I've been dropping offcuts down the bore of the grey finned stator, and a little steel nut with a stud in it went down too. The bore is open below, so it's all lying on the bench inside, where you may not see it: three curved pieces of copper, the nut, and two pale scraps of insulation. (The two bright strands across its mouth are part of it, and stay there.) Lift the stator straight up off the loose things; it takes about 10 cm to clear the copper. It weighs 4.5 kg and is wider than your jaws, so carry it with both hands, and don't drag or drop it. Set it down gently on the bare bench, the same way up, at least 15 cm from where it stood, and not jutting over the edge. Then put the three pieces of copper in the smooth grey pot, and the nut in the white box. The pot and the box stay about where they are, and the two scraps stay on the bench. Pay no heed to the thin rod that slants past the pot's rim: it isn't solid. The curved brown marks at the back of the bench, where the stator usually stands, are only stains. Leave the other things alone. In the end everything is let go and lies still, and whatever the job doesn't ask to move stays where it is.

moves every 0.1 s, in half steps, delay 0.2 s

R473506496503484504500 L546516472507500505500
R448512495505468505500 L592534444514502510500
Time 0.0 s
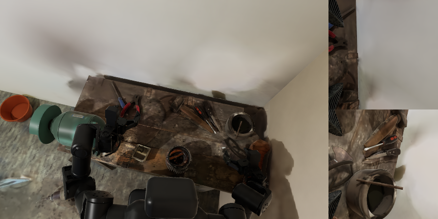C568 R595785315487562578599503515095e572770198 L462746357527548583596498471095e413763262

R443522487503462508500 L626548418514508508500e554554426
R443522485501462508500e541476467 L619550415514508508500e522534413
R445522487501462506500e554474471 L597552415502528514500
R447522487503462504500 L579552416489546516500
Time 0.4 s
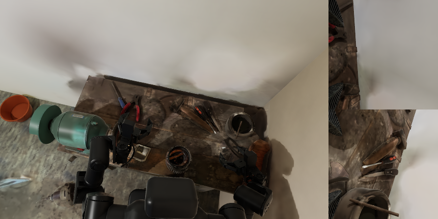C568 R582787314463557574591507540095e574768195 L480753347522539589596509472095e418768255

R441522488503462506500 L538540439485550521500e404440534
R437520488503460508500e549482500 L529534444483558521500e389418551
R437518488503460508500e554482507 L512538451484558523500
R443522487503460506500 L513538447483558521500
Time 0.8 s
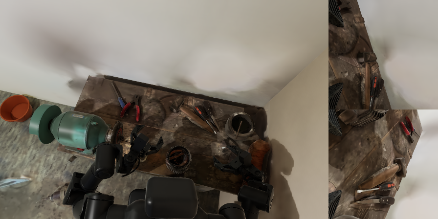C568 R570790313442552563576508564095e583765193 L494762330549553569576514436095e407761255

R439518488503460506500 L512536449483556521500e437412549
R440514492503460506500 L513536447484556523500e441400559
R441512488505460507500 L513540447484558523500
R445514485505460507500 L517540444483560521500
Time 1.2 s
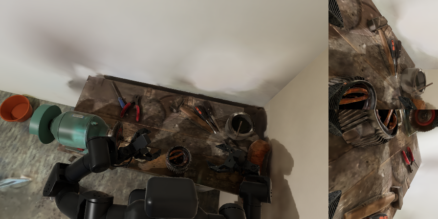C568 R558794309425548544555509583095e591763196 L498771317563569536539511409095e395746265

R442516469507468505500 L518546448484558523500
R440514459511476504500 L517552455484556523500e521444574
R441518441511478504500 L521564468493542528500e543468576
R446524434509478503500 L519576481501528532500
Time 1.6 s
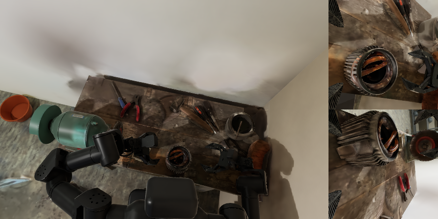C568 R546796304414543528533504594095e593763200 L502780306560580499497501400095e395734277

R456520457504488501500 L527582481503524532500
R464516482 L525586490503522532500
R469508497 L519572491501514518500
R470506503 L513554494501506506500
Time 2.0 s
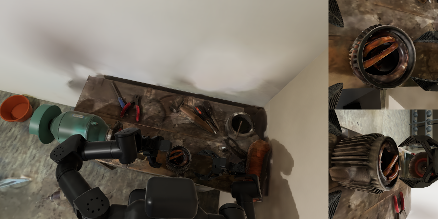C568 R537799296411541522524500597095e591763196 L507797303539591492479500402095e405732289

R482504503 L504530499e507498507
R494500501 L503512493e505494507
L501500504
hold
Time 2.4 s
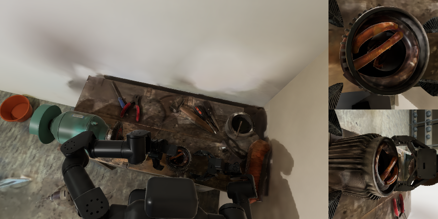C568 R533800296411540522524501597095e589764196 L508803302537592491476500403095e411732293

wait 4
R493500507 L514500502
R486500515 L529500503
R484498511 L528500499
R487500506 L518500497
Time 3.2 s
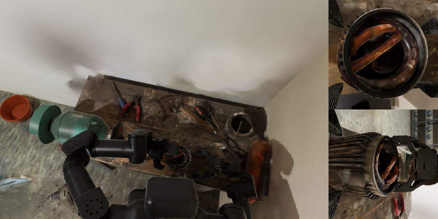C568 R532800297411541522524500597095e589764197 L511803303537593491476500403095e413732294

R488500502 L511500496
R490500502 L511500496e514492512
R490500502 L515500493e514490512
R490500504 L518498497
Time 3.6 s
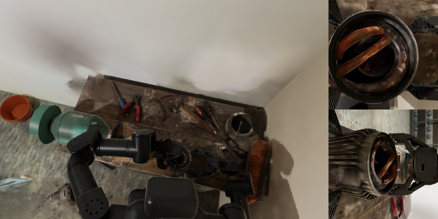C568 R530800298411541522524500597095e589765198 L513804302536593491477499403096e416733296

R492498501 L518496497
R496498501 L518496497
R496498501 L518496497
R496498501 L516496497
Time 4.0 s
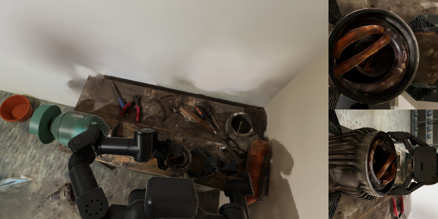C568 R529800298412541522524500597095e588765198 L513804302535593491478499403096e418732297

R496498501 L516496497
R496498501 L518496497
L518496497
L518496497
L518496497
L516496497
L516496497
L518496497
L518496497
R487494498500498502500 L523492490501504496500
R479490497501498504500 L528490483499506494500
R475488498503498506500 L533488482499506492500
R471486497503496506500 L539484481501508492500
R467482497503496508500 L545480478500508490500e518490513
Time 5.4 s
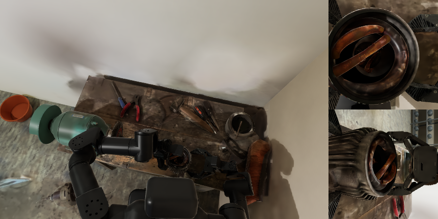C568 R530800298412542522524500597095e588765198 L513804302534594491478499402096e418732297

R463478498503496508500 L553478477500510488500e516488513
R461474498506496509495 L557474476500512486494
R455470499506494509495 L562470473499512484494
R454466502506494509492e499504508 L566468473499512484492
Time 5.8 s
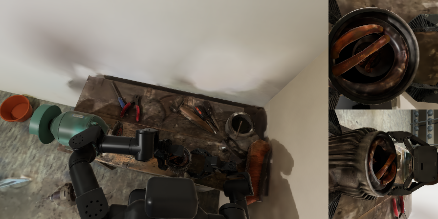C568 R529800298412542522525500597095e588765198 L513804302533594492477499403096e419730298

R452464502508494511492 L571464474499512484490
R452460502508494511491 L571462474501512482490
R450456502508494511490 L571458474501512482490e523486516
R452452502508494511490 L571454474501512482490e523482516
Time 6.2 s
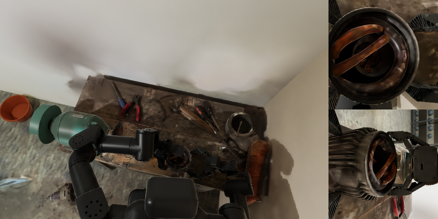C568 R530800298412542522525500597095e589765198 L513804302533594492477499403096e419729299

R452448502508494511490 L571450476501512484490
R454440504508494511490 L571442476501510482490
R456434501508494513490 L571436476501510482490
R456426501510492512490 L571430478501512482490e521476517
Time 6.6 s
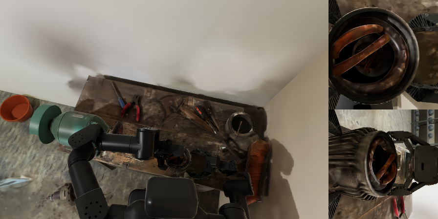C568 R529799298412543522525501597095e589764198 L513803302532594492477499403095e419726300

R458420501510492512490 L571426478501512480490e519468519
R460418501510492512490 L570422480501512480490
R460414501510494512490 L570422482501512480490
R459412499510492512490 L568420480503510479490
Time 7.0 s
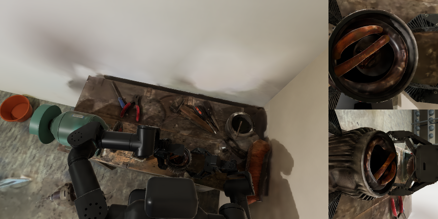C568 R529795298413544522525501597095e590764198 L513798302532594491478499403094e420723302

R459414499511492514490 L566420481503510481490
R459416497511492514490 L564422481501512482490e517458517
R461416497510492512490 L564422483503512481490e513448518
R463416496510492510490 L564424483503510479490
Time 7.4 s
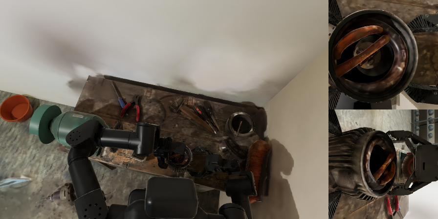C568 R529788298412543522525501597095e591764198 L512791302531595492478499402094e420719303

R462418494510490510490 L564426481501510480490
R462418494510490512490 L562424481501510482490e512456510
R461418495510490512490 L558422482501510482490e510448510
R461420497510492510490 L557426488501510482490
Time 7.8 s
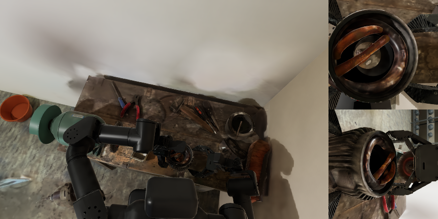C568 R529781298413543522525501597095e592764200 L513784302532595492478499402094e421712304

R461422498508492511490 L557428488501508482490
R457430507508490511490 L552436497501508482490
R450438519510490510490 L548442508501510482490e494450499
R446448527510490510490 L543452515501508484490e489452496
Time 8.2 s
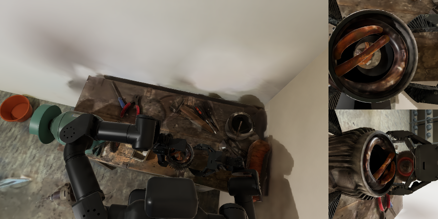C568 R529774299412543522525502597095e593764203 L513777303532595492477499403093e420705305

R444456528510490510490 L539460516501508484490
R442462526508490509490 L539464516501510484490
R440464526508490509490 L539466514499510484490
R440464526510490509490 L539466514502510486490
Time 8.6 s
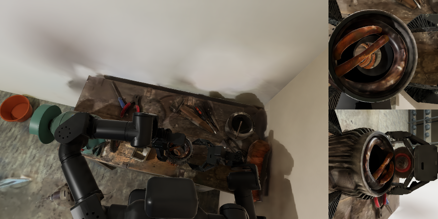C568 R527772306412542523525501597095e594766210 L511776310532594492477500403093e418700304

R440464526510490509490 L541466513501510484490
R440464526510490509490 L541466513501512484490
R438464527508490509490 L541466513501512484490
R436464527508492509490 L541468513502512486490
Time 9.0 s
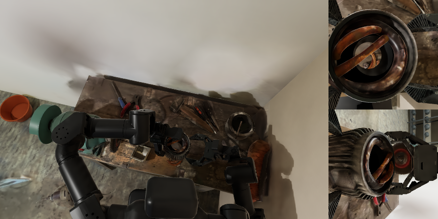C568 R525773312412542522525501597095e594767217 L509777316532594492477500403093e416699303

R436466527510492509490 L541470513502512486490
R434468527510490510490 L542472511502512486490
R430468528510490510490 L540472511502512486490
R430468528510490509490 L540472511502512486490
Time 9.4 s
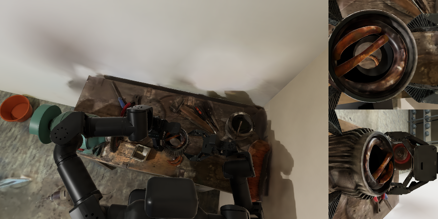C568 R523774318412542522525501597095e593768223 L507778322532594492477499403093e414698302

R430468528510490509490 L544474511502512486490
R428470528510490510490 L544476509502512486490
R427470527510490510490 L546476508502514486490
R427472525510490510490 L548478506501514484490
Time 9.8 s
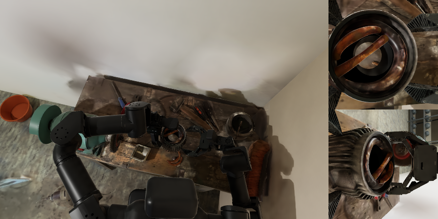C568 R521777324412542522525501597095e592768228 L505781328532594492478499403093e414699302

R425474525510490510490 L549480504501514484490
R424474521510490510490 L549482500502514486490
R422474521510490510490 L551482500502514486490
R423472523510490510490 L553482499499514484490
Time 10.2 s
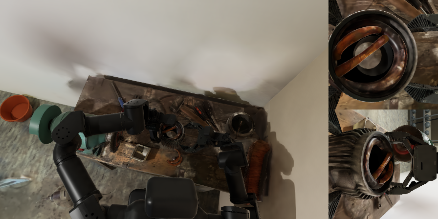C568 R519781329412541523525501597095e590769232 L503785333532594492477500403093e414700302

R423472523510490510490 L557482500499514484490
R423470523510490510490e483500541 L559482500501514484490
R420470522510490512490e485498541 L560480498502516486490
R422470519510490512490 L564480493499516484490
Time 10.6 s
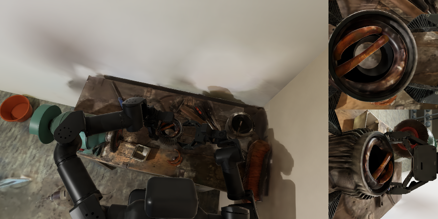C568 R517786335412542523525500597095e588769236 L501790339532594493478500402093e414702302

R420470520510488512490 L564482493499516484490
R421470513510488512490 L567482487499516484490
R421468511510490512490 L570484484499516484490
R424466507510490512490 L576482479499516482504
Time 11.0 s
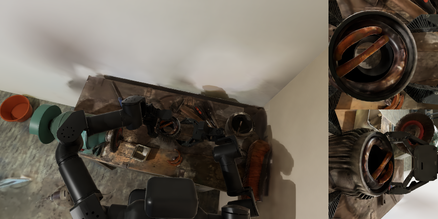C568 R515791339412542523525500597095e588768239 L499795343532594492478500402092e415705303

R424466505511490514490e486500523 L577480475501516482500
R423462503511490514490e488498522 L577476475501516484490
R425458499511488514490 L580474470499516482490
R425454501511490514490 L582470472499516482504
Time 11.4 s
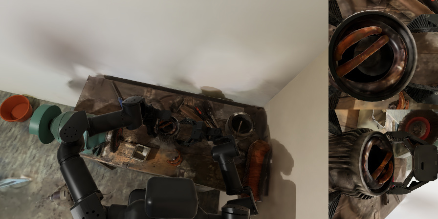C568 R515796340412542523525500597095e588768240 L498800344532594492478500402092e415707303

R427450500511490514490 L584466471499518482500
R427446500511490514490 L584464471501518482490
R427446500511490514490 L584464469501516482490
R427448498511490514490 L586464467499516482504
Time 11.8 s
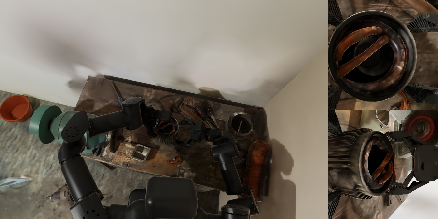C568 R515798340412542523525500597095e589768241 L498802344532594492478500403092e416708303

R427450498511490514490e489498520 L586464467499516482500
R428458496508490513490e491498520 L583470466499516484500
R430468494506490511490 L579478462498514486500
R436474493504490510490 L573482463496512487500
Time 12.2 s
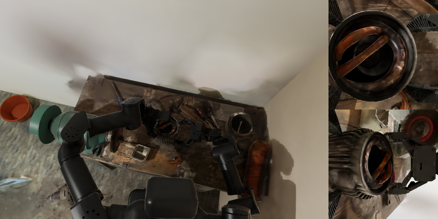C568 R515798340412541523525499597095e589767241 L498802344533594492477500403092e415709303

R441482490501492508490 L565488463496512489500
R450490490501494506504 L553492467496510490507
R458496489499494504500 L543496468494508491500
R464500490499496504506 L536498474495506493509
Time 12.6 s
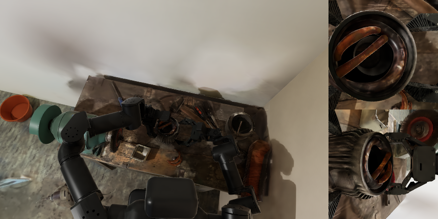C568 R515798340411540523525499597095e590767241 L498802344533594492477500403093e415709303

R500500500500500500500 L500500500500500500500
R500500500 L500500500
R487496498 L511496494
R487494498 L513496494
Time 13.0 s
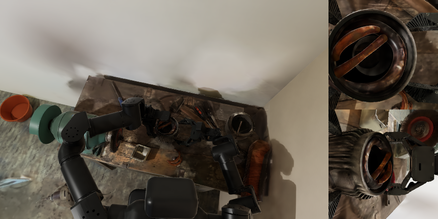C568 R514798340412541523525499597095e590767242 L498803344533594492477500403094e415709303

R487494498 L513496494
R487494498 L513496494
R487494498 L513496494
R511492492500498502514 L501490496500502498514
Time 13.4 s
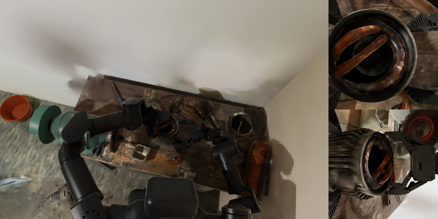C568 R514798340412541523525500597095e591766241 L498803344532594493478500402094e415708303

R533490488 L492486499
R545488478500506500493 L484480501
R550496473497514496493 L476482500
R535498454493522493478 L474480488500494498490
R527502445490532491481 L476476476499486496490
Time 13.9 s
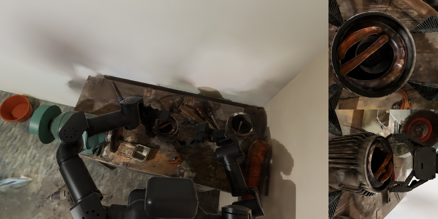C568 R521796337413542526528499596091e594766235 L496800344533594492477500403094e412707301

R517500434490532490469 L480470465499482494479
R515506433488532490477 L483466460499482494483
R512506439490534490473 L485466458499482494477
R508510442490534490482 L487466458499482494484
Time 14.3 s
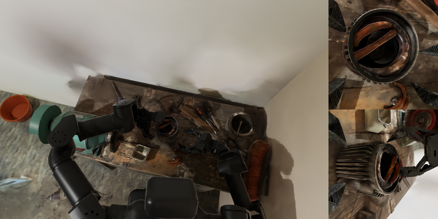C568 R525795328425550543551502586061e595766219 L492795338537593496489500401076e405706297

R503512447490534490479 L484468456499482494477
R501514449490534490485 L484468454499482494484
R493514446490532491480 L485474462499488496487
R493514448490534491486e439504441 L489480471500494498493
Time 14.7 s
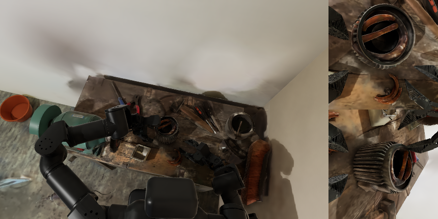C568 R528798318444560557572500570037e589767205 L489788330541591501502500400051e398705291

R491514447493520497490 L492486475
R485514446496504503500 L492486479
R500516465 L494490489
R504510485 L495494497
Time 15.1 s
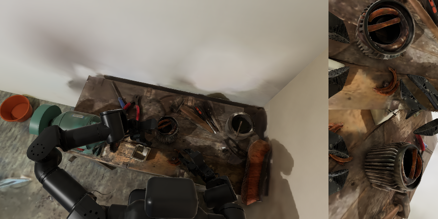C568 R527800308455563563581501558023e582766195 L487785324541591501505499400045e394704288

R506502499
R504502499
R504502499
hold
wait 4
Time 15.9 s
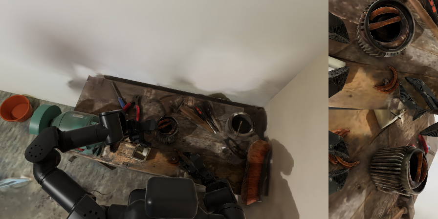C568 R527801307455564562581500558022e583765194 L486784324541591502505500400045e393704287

R488512524500486500500
R474526549500472498500
R478532548502480498500
R481532534502490500500
R483530509
R487520504
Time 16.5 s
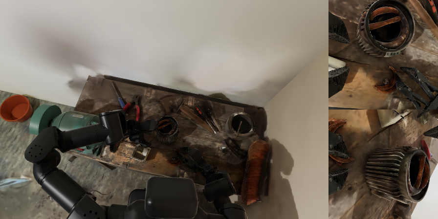C568 R524807315449564557573499568022e586767202 L486784324541591502505499400045e393704287

R490508500498500502487
R492502499498500502487
R491500497498500502481
R491500497498498502487
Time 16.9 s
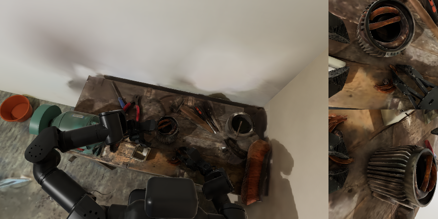C568 R524810316449565556573499568013e586768204 L486784324541591502505499400045e393704287

R491500497498498502492
R491500497500500502492
R495500497500500502492
R495492497
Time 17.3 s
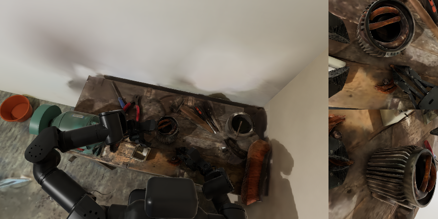C568 R523810316448564556573499568009e586768204 L486784324541591502505499400045e393704287

R498482498
R500452502
R501428504
R500444510
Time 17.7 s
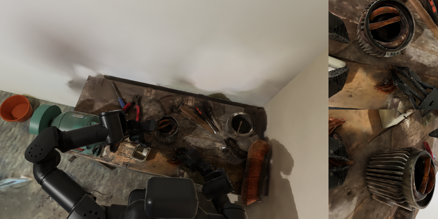C568 R523807314448565555573501568009e586768205 L486784324541591502505499400045e393704287

R499476508
R500496502
hold
hold
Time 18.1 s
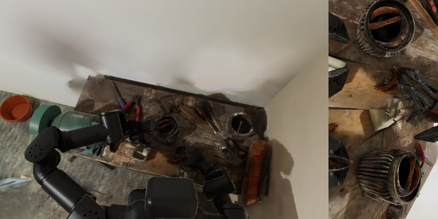C568 R523800315447564556573500568009e586769207 L486784324541591502505499400045e393704287

R500496502
R500498502
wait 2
R543482527505508495492
R586466552513516492492
R611456568517520491492
R611458566515520491492
R610460564515520491492
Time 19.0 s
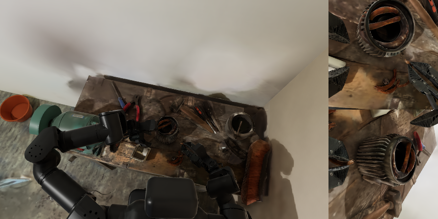C568 R535794324455562564578493562009e588768208 L486784324541591502505499400045e393704287

R609458567517520491492
R612462562515520491492
R616462559515522491492
R620464553514522489492
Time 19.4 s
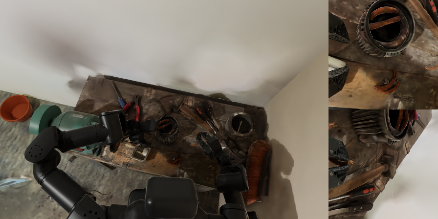C568 R557786336468557576585482549009e589768211 L486784324541591502505499400045e393704287

R621468546512524488492
R630474537507528483492
R631474532505530479492
R634476526503530479492
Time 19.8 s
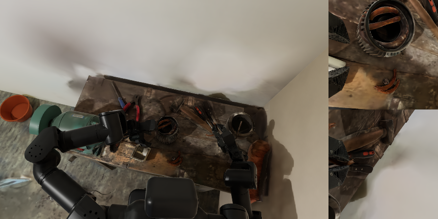C568 R580780346485552584590472533009e592768214 L486784324541591502505499400045e393704287

R633476520503530479492
R636478515503530479492e510496525
R634480514503530481492e508496525
R597512512492526489492
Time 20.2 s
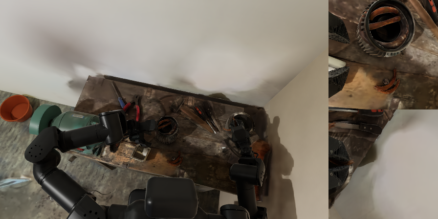C568 R607776350511551585590458514009e595766220 L486784324541591502505499400045e393704287

R563538512481520495492
R523550514478510500492
R502552514476506504492
R497548509484504503492
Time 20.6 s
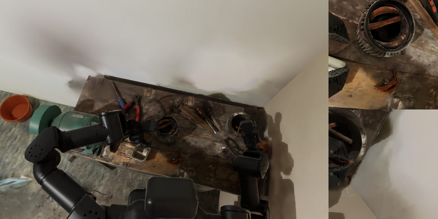C568 R620783352524559577590456505009e597765227 L486784324541591502505499400045e393704287

R501536508
R502524500498500500514
R501516496498500500510
R504504497500502498508e492504499
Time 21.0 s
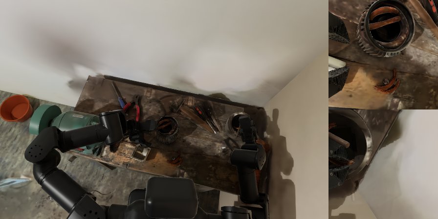C568 R619790353524565572591459507009e598765232 L486784324541591502505499400045e393704287

R504502497
R502504498
hold
hold
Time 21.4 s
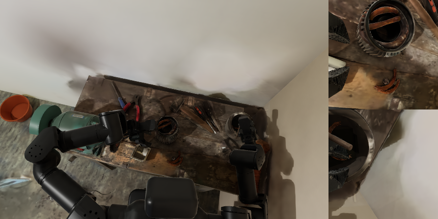C568 R619790353524565572591458507017e597765232 L486784324541591502505499400045e393704287

hold
hold
hold
hold
R490466491511490506500 L518510487500498498500
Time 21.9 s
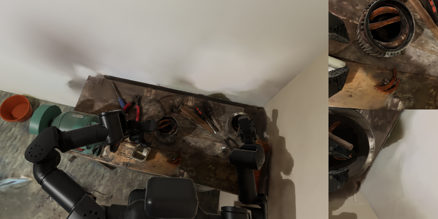C568 R620791353525565572590458507017e597765230 L486784324541591502505499400045e394704288

R479432485522482512500 L536520472500496498500
R450442470519480519500 L548526459500498498493
R416470461512478524500 L548526459500498498493
R392492462508478525505 L548526459498496498492
R388502460506480525505 L548526459498496498495
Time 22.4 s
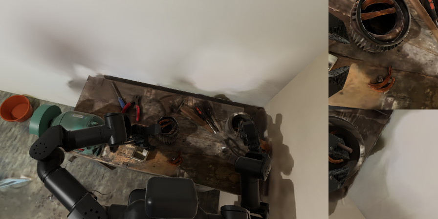C568 R609780349506557582593468516017e594767222 L494788319543590504509500400040e397707290

R382514461502480526506 L548526459500498498494
R384516461502480526500 L546526462500496500495
R382524463498482523500 L548526459498496498493
R384534461492486522500 L546526462498498498495
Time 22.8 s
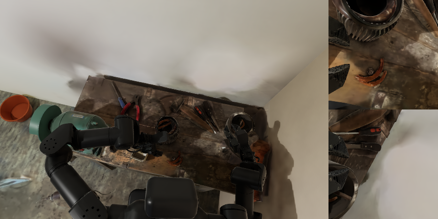C568 R586781342485553584594483528023e586770213 L503793311543590506513500401034e402712294

R380536464489486520500 L537522467
R383536465491484520500 L530518473500500498500e526532508
R410526473494490513500e490498475 L525516480e519528505
R440518480497496507500e498494478 L523514478
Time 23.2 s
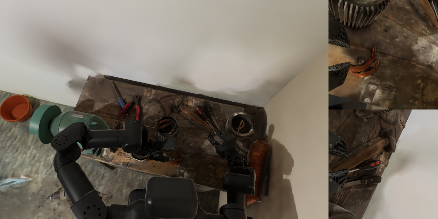C568 R564788335470555578592497538024e580771207 L510797306544590507514500401029e408717297

R472508489 L514506485
R485502494 L505504495
R496498499 L502504500
R496498499 L502504498
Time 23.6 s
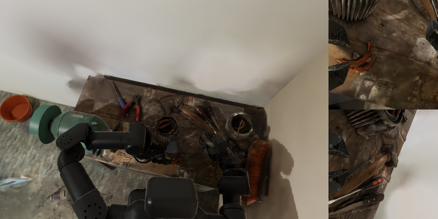C568 R557791333467555577592500539024e578771205 L513798303544589506514500401029e410720298

R496498499 L502502498
R496498499 L502502498
hold
hold
hold
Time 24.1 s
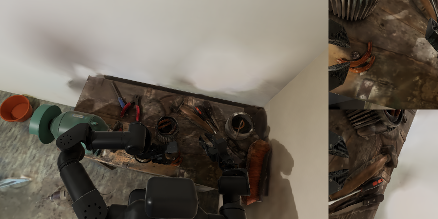C568 R557790332467555577592500540024e578771205 L513798303544589506514500401029e411721298

hold
L516520501500502500495
L531538501500504500495
L525542494
L515536495
L508526497
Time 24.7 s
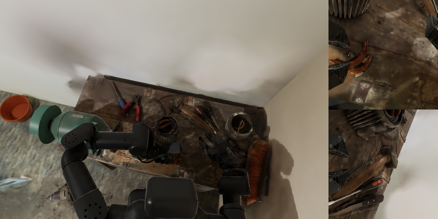C568 R556790332467555577592500540024e578770205 L517804303545589506512500401025e414723299

L506518497
L502508500498500500488
L500502500498500500488
L500500500500500500478
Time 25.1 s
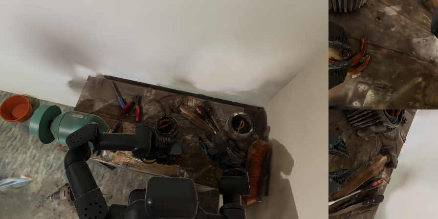C568 R556790332467555577592500540024e578770205 L519808303544590505512500401022e416725299

L500500500500500500484
L500500500500500500491
L500500500500500500492
L500500500500500500492
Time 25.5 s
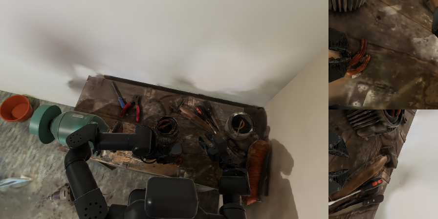C568 R556790332467555577592500540024e578770205 L519808303544590505513499401008e416725299

hold
L500492500
L500486500
L500470502
L501456504
L503442506
L501436508
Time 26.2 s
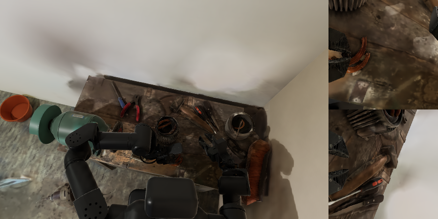C568 R556790332467555577592500540024e578770205 L518803302544590504513498401008e416723300

L502458510
L502482510e502502500
L498498502e502508498
hold
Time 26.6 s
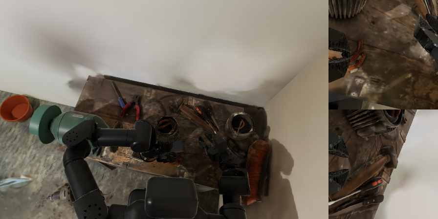C568 R556790332467555577592500540024e578770205 L518795303544590505512499401008e416720301

hold
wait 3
R481506485498502498500 L463478506
R460514470495504497500 L425456511
R447520460493504497500 L400458523501498508492
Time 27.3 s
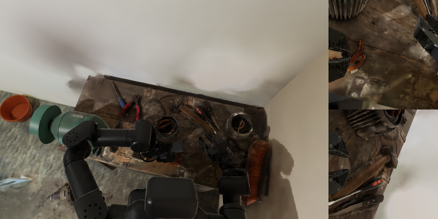C568 R556790332468555577592500539024e577770203 L516794302544590504512498401008e413719299

R448520458494504499500 L396470522502498514492
R449518460494504499500e489492471 L396482520499500518492
R451520460493504497500e494492475 L394490520499500520492
R444520459494502499500 L396494522499498520492
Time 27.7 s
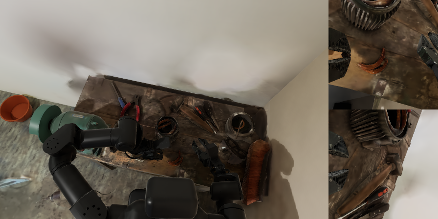C568 R546794324472559576594499535024e574770198 L495788305536593503512499401008e401712293

R446522458492504499500 L394496518497498521492
R448520458491504497500 L411512515499498518492
R449516462494504499500e486494480 L431528512500500514492e476478480
R456514467e495492481 L463546498497500507492e488488488
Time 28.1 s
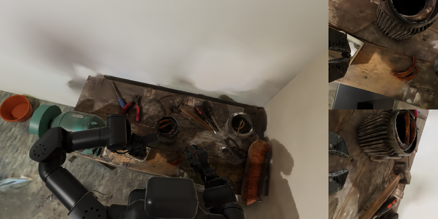C568 R536798316475563574594499533024e571768194 L475789310522597503513500401008e395708289

R463514472496500501500 L484552499
R472512476 L495548497
R477508482 L495540495
R490506490 L497522494498500500514
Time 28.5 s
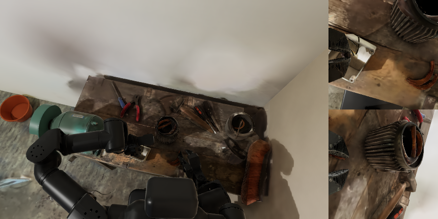C568 R528800311476564573595500532024e569767191 L471798310520598503513500401008e393707286

R497504496e508498499 L499508494498500500508
R504502501e509500503 L500502498500500500506
hold
R502502502
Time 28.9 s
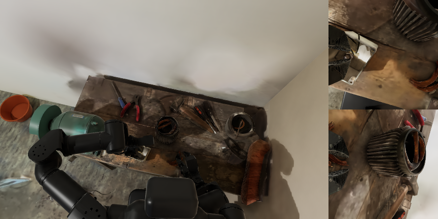C568 R526800309476564573595500532024e569766189 L470800310520598503513500401015e393709286

hold
hold
hold
hold
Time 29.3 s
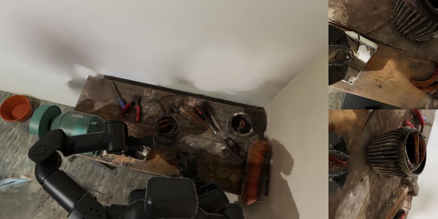C568 R527801310476564573595500531024e569766189 L470800309520598502513499401015e393708286

hold
R499522504500506500500 L500480500
R495544507500512500500 L500462500
R492550503498508500500 L501448508
R492538503e512502508 L502448510
R497524507e523504514 L504448511e503460506
R499516506 L508448511e508456509
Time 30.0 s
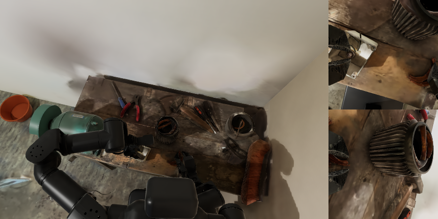C568 R526808311480564574597500526024e568766188 L471793309519598501513499401015e393705287

R499508504500500500489 L511450514
R498504500500500500489 L512452512
R498502498500500500478e515502508 L510468510
R498502498498500500483e515502508 L504486511e505482503
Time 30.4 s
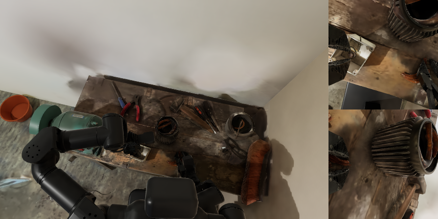C568 R526810313480564575597499526017e570767190 L472784309520598501513498401015e394699288

R498502498498498500491 L501496504e502488502
R498502498500498500493 L498498502
R502502498500500500493
R504502497500500498493
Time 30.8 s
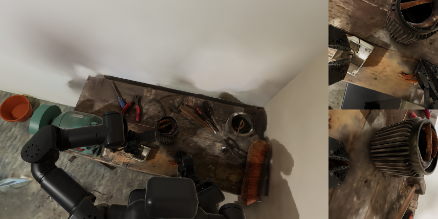C568 R525810313480564574596500527008e571767191 L473782310520598502513499401015e394697288

R502492498
R500482498
R500454512
R500426526 Le504478501
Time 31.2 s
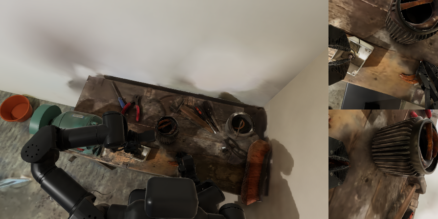C568 R526810312481565574596498526008e571767192 L473782310520598502513500401015e394696288

R499438529505500503493 Le504478501
R497468519505500503493e503508520
R497494505e509502507
R501496504
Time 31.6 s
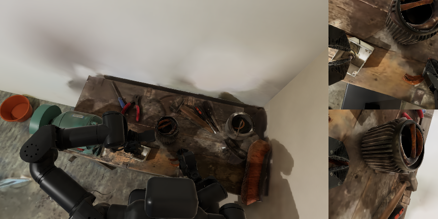C568 R526801314480565573596499527008e569770196 L473782310519598503513500401015e395694288

R498496502
R498496502
R498496502
hold
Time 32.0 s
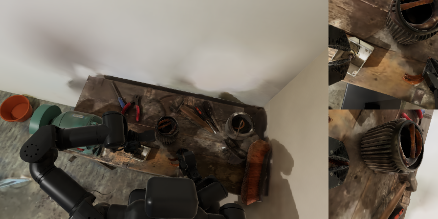C568 R527801315480565574596499527008e570770197 L473782310520598502513500401015e395694288

hold
hold
R544484523508504497493
R587468546513508492493
R611462554516510489493
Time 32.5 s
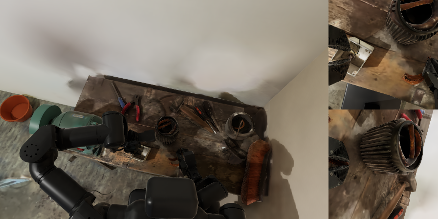C568 R529799316480563575596499526008e572770198 L473782310520598502513500401015e395694288

R609460557516508489493
R611464554514508487493
R611462556516510487493
R611462554516510489493
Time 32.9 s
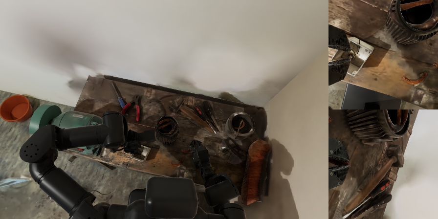C568 R551792328490556582597489520008e579769200 L473782310520598502513500401015e395694288

R612466552514510489493e545488515
R616466549514510487493e543488515
R617464545514510487493
R620464538507524481493
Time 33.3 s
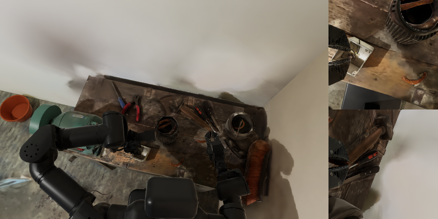C568 R572784338499547588597480512008e586768204 L473782310520598502513500401015e395694288

R625464533500536474493
R616454535500536476493
R613454534500536476493
R615458529500538476493
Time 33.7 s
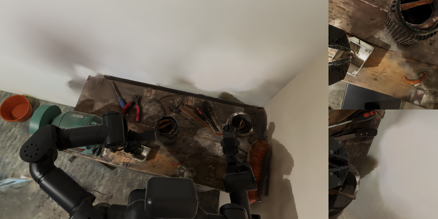C568 R600777345528544585592463488008e590768215 L473782310520598502513500401015e395694288

R610458528500538476493
R579494523494522487493
R548524520487506498493
R526552508483496505493
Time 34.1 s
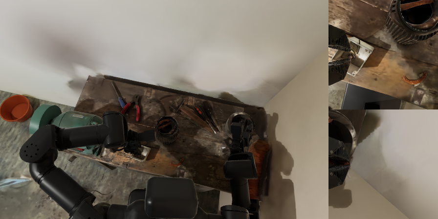C568 R618772349550540577583452472008e591769226 L473782310520598502513500401015e395694288

R509558507483490509493
R504554501489494506493
R506542499
R502528498498500500514
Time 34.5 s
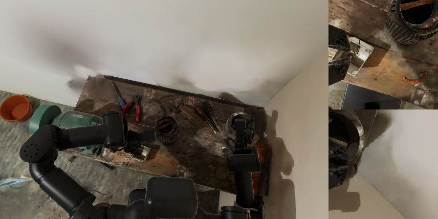C568 R621782351545550574586453480008e594767229 L473782310520598502513500401015e395694288

R499518496498500500511
R498506498500500500509
R498504498
R498504498
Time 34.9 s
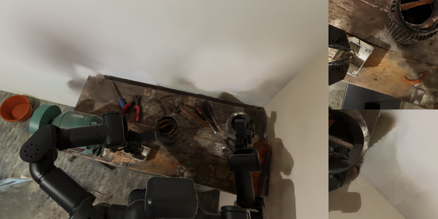C568 R622785351545550574586453480017e594767228 L473782310520598502513500401015e395694288

R500504498
hold
hold
hold
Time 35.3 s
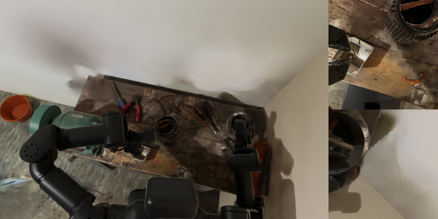C568 R621786351544551574586453481018e593768228 L473782310520598502513500401015e395694288

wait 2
Re474512504
Re449524509
R490504502e433526511
R490504502e427526512
R486506502e419524516
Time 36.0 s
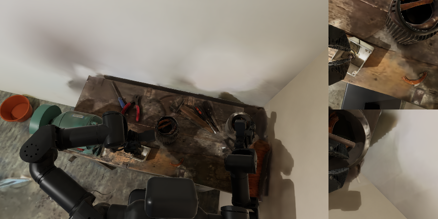C568 R623785350546550574585451480018e587770229 L473782310520598502513500401015e395694288

R480510501497498507500e421520515
R478512502497496507500
R480510503499496504500
R487508498
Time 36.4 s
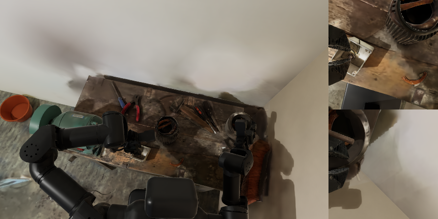C568 R623785351546549574585451479018e578773230 L473782310520598502513500401015e395694288

R493506495
R497502496
R504500497
R504498497
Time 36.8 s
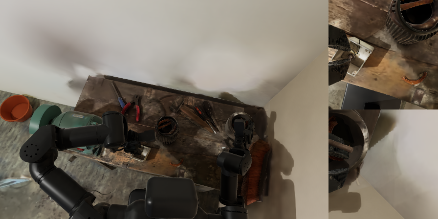C568 R621786351544551574586453481018e575774231 L473782310520598502513500401015e395694288

R504498497
hold
hold
hold
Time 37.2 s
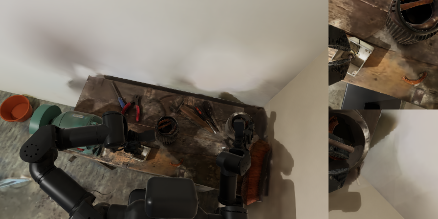C568 R621786351545550574586452481018e574774231 L473782310520598502513500401015e395694288

hold
R472476489497490505500
R443452475495480509500
R413458464495466509500
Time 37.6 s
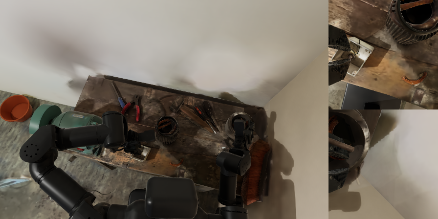C568 R619786349542553574587454483018e576773229 L473782310520598502513500401015e395694288

R392492451494456511500
R378518442488450514500
R380520439488450514500
R384516441488452514500
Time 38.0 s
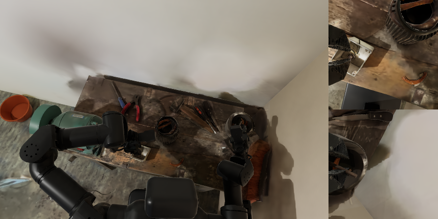C568 R598781341514559580592463512018e584771220 L473782310520598502513500401015e395694288

R386518438489452516500
R386518438489452516506
R390524436489454516506
R388526436491456516505
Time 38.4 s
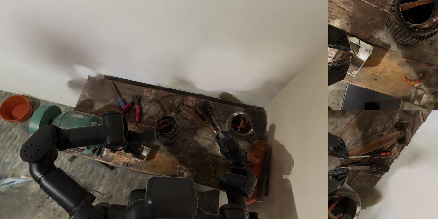C568 R574784329479564574585475546019e588768208 L473782310520598502513500401015e395694288

R389530432492460515500
R388534428493464517500
R390538425493466519500
R390542423493466519500
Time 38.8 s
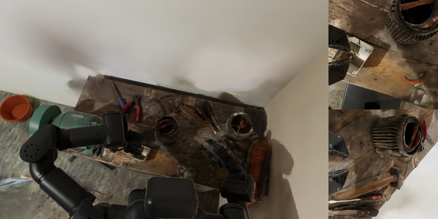C568 R551788317453563561570485570023e588765198 L473782310520598502513500401015e395694288

R391546421491466520500
R389544419491466520500
R391542421493466519500
R419532439494480513500
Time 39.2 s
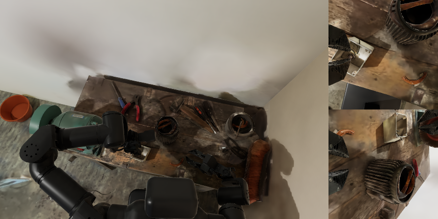C568 R529796303432557545553495585023e586762190 L473782310520598502513500401015e395694288

R446526458495492507500
R470510479
R488506490
hold
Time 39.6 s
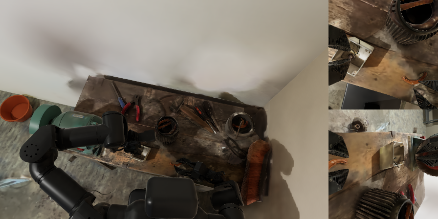C568 R517801294424553537544501590023e585761187 L473782310520598502513500401015e395694288

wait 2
R494522503499500494500
R491544506496498489500
R487542504497498492500
R487530508
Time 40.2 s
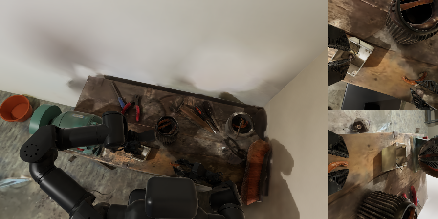C568 R516805294426557536544500590023e585761188 L473782310520598502513500401015e395694288

R491520506
R493514505
R496506503500500500490
R498502500500500500490
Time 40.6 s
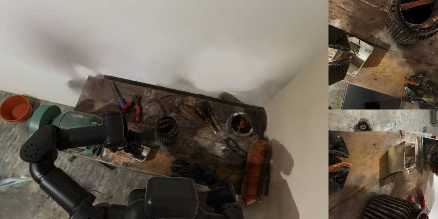C568 R514810295427558536544500590023e585763190 L473782310520598502513500401015e395694288

R500502502500500500478
R500502502500500500483
R500502502500500500490
R500502500500500500493
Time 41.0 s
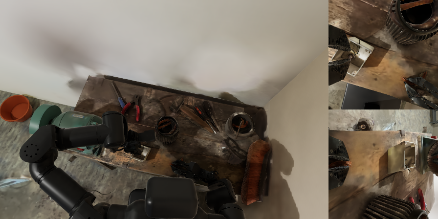C568 R514810295427558536544500590008e585763190 L473782310520598502513500401015e395694288

R502502500500500500492
R502502500500500500492
R500492500
R500482500
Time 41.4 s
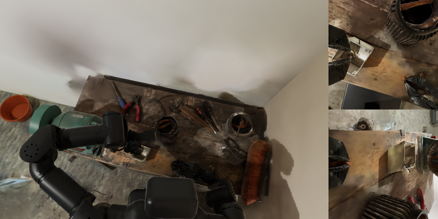C568 R514810295427558536543499590008e585763190 L473782310520598502513500401015e395694288

R500454510
R500428522
R500444522
R500474512
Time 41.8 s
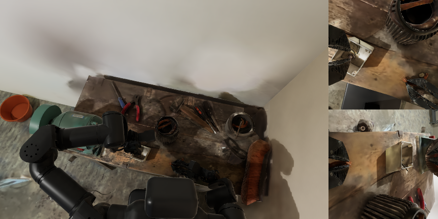C568 R514804296427558535544502590008e585763192 L473782310520598502513500401015e395694288

R500494502
R500496500
R500496500
R500496500
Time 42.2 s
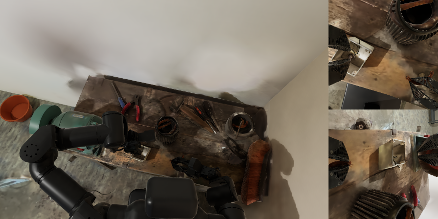C568 R514801298427558536544500590008e585764194 L473782310520598502513500401015e395694288

R500496500
hold
hold
hold
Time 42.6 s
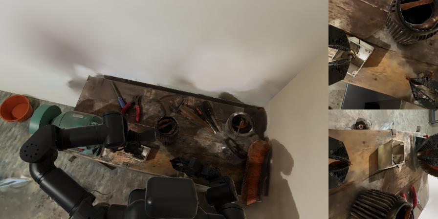C568 R514800298427558536544500590008e586765195 L473782310520598502513500401015e395694288

hold
R538482532501508496492
R574464565503514491492
R590452588506518489493
R590450590506518489493
R590450588506518489493
R592448590506518487493
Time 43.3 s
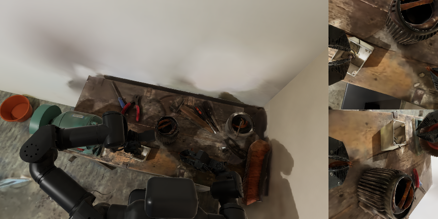C568 R530794311435562544553496585008e589766204 L473782310520598502513500401015e395694288

R594452586506518487493
R598454585508518486493
R604464576505522491493
R607470569503524495493
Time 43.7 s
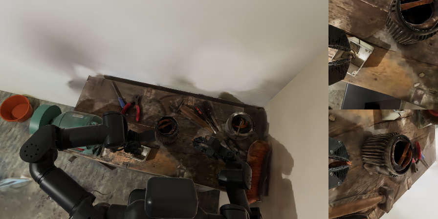C568 R549785327447566553562488577008e594767217 L473782310520598502513500401015e395694288

R610478560501534506493
R606482553497540517493
R603490545496542523493
R605492543498542525493
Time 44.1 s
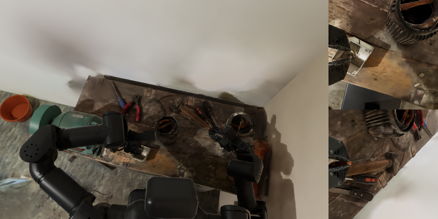C568 R571781339459565564579490561008e595767225 L473782310520598502513500401015e395694288

R608498537498542525493
R610500536498542525493
R606502537498542525493
R602504538496542525493
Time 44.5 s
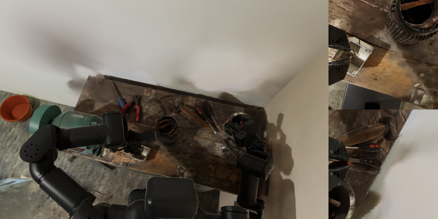C568 R595781347471561574594504534008e591768232 L473782310520598502513500401015e395694288

R564524532492534526493
R529542528490526524493
R503548516493514517493
R497540509497506509493
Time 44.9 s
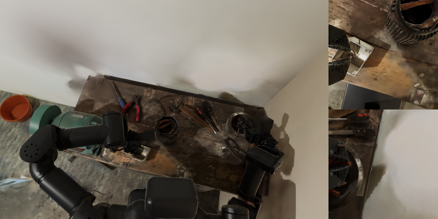C568 R609786353480561576597521509008e587768240 L473782310520598502513500401015e395694288

R496524503498502502514
R496512499498500502511
R498504498500500502509
R498504500
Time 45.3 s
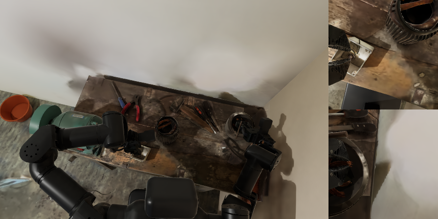C568 R609790354480562576597524506015e584769242 L473782310520598502513500401015e395694288

R496504501
R496504501
R496502501
hold
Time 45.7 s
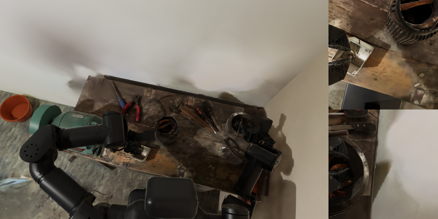C568 R610791354480561576597524506018e584769242 L473782310520598502513500401015e395694288

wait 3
R496470499503494495500
R495440497507488493500
R483428495510482486506
R470434491509480484506
R441452486511474482518
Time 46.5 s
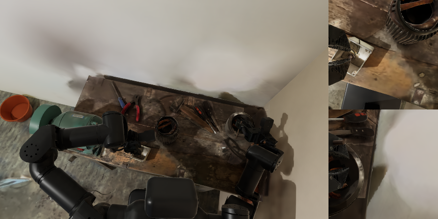C568 R608782353477559577597519514019e587768240 L473782310520598502513500401015e395694288

R424466482513470480516
R426486480506478489514
R440496482503490493507
R466498490
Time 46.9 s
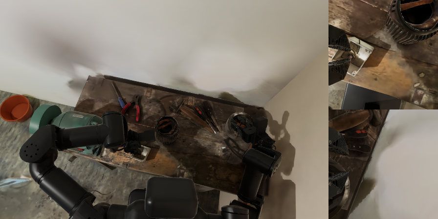C568 R595774350470556577595507531036e589768236 L473782310520598502513500401015e395694288

R487502496
hold
hold
hold
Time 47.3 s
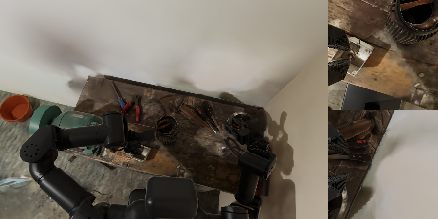C568 R590774349469556577594506533039e588769234 L473782310520598502513500401015e395694288

hold
hold
hold
hold
hold
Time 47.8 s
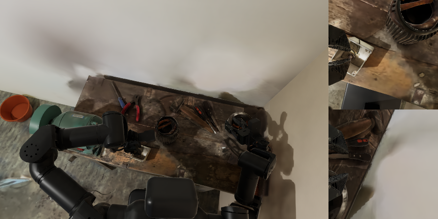C568 R591774349470556577594505533039e588769234 L473782310520598502513500401015e395694288

hold
hold
hold
hold
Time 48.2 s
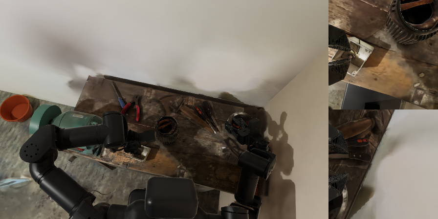C568 R591774349470556577594505533039e588769234 L473782310520598502513500401015e395694288

hold
hold
hold
hold
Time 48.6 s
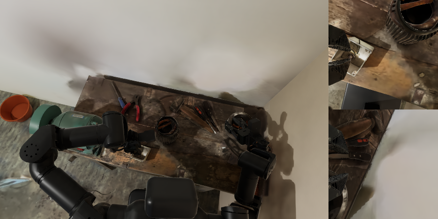C568 R591774349470556577594505533039e588769234 L473782310520598502513500401015e395694288

done
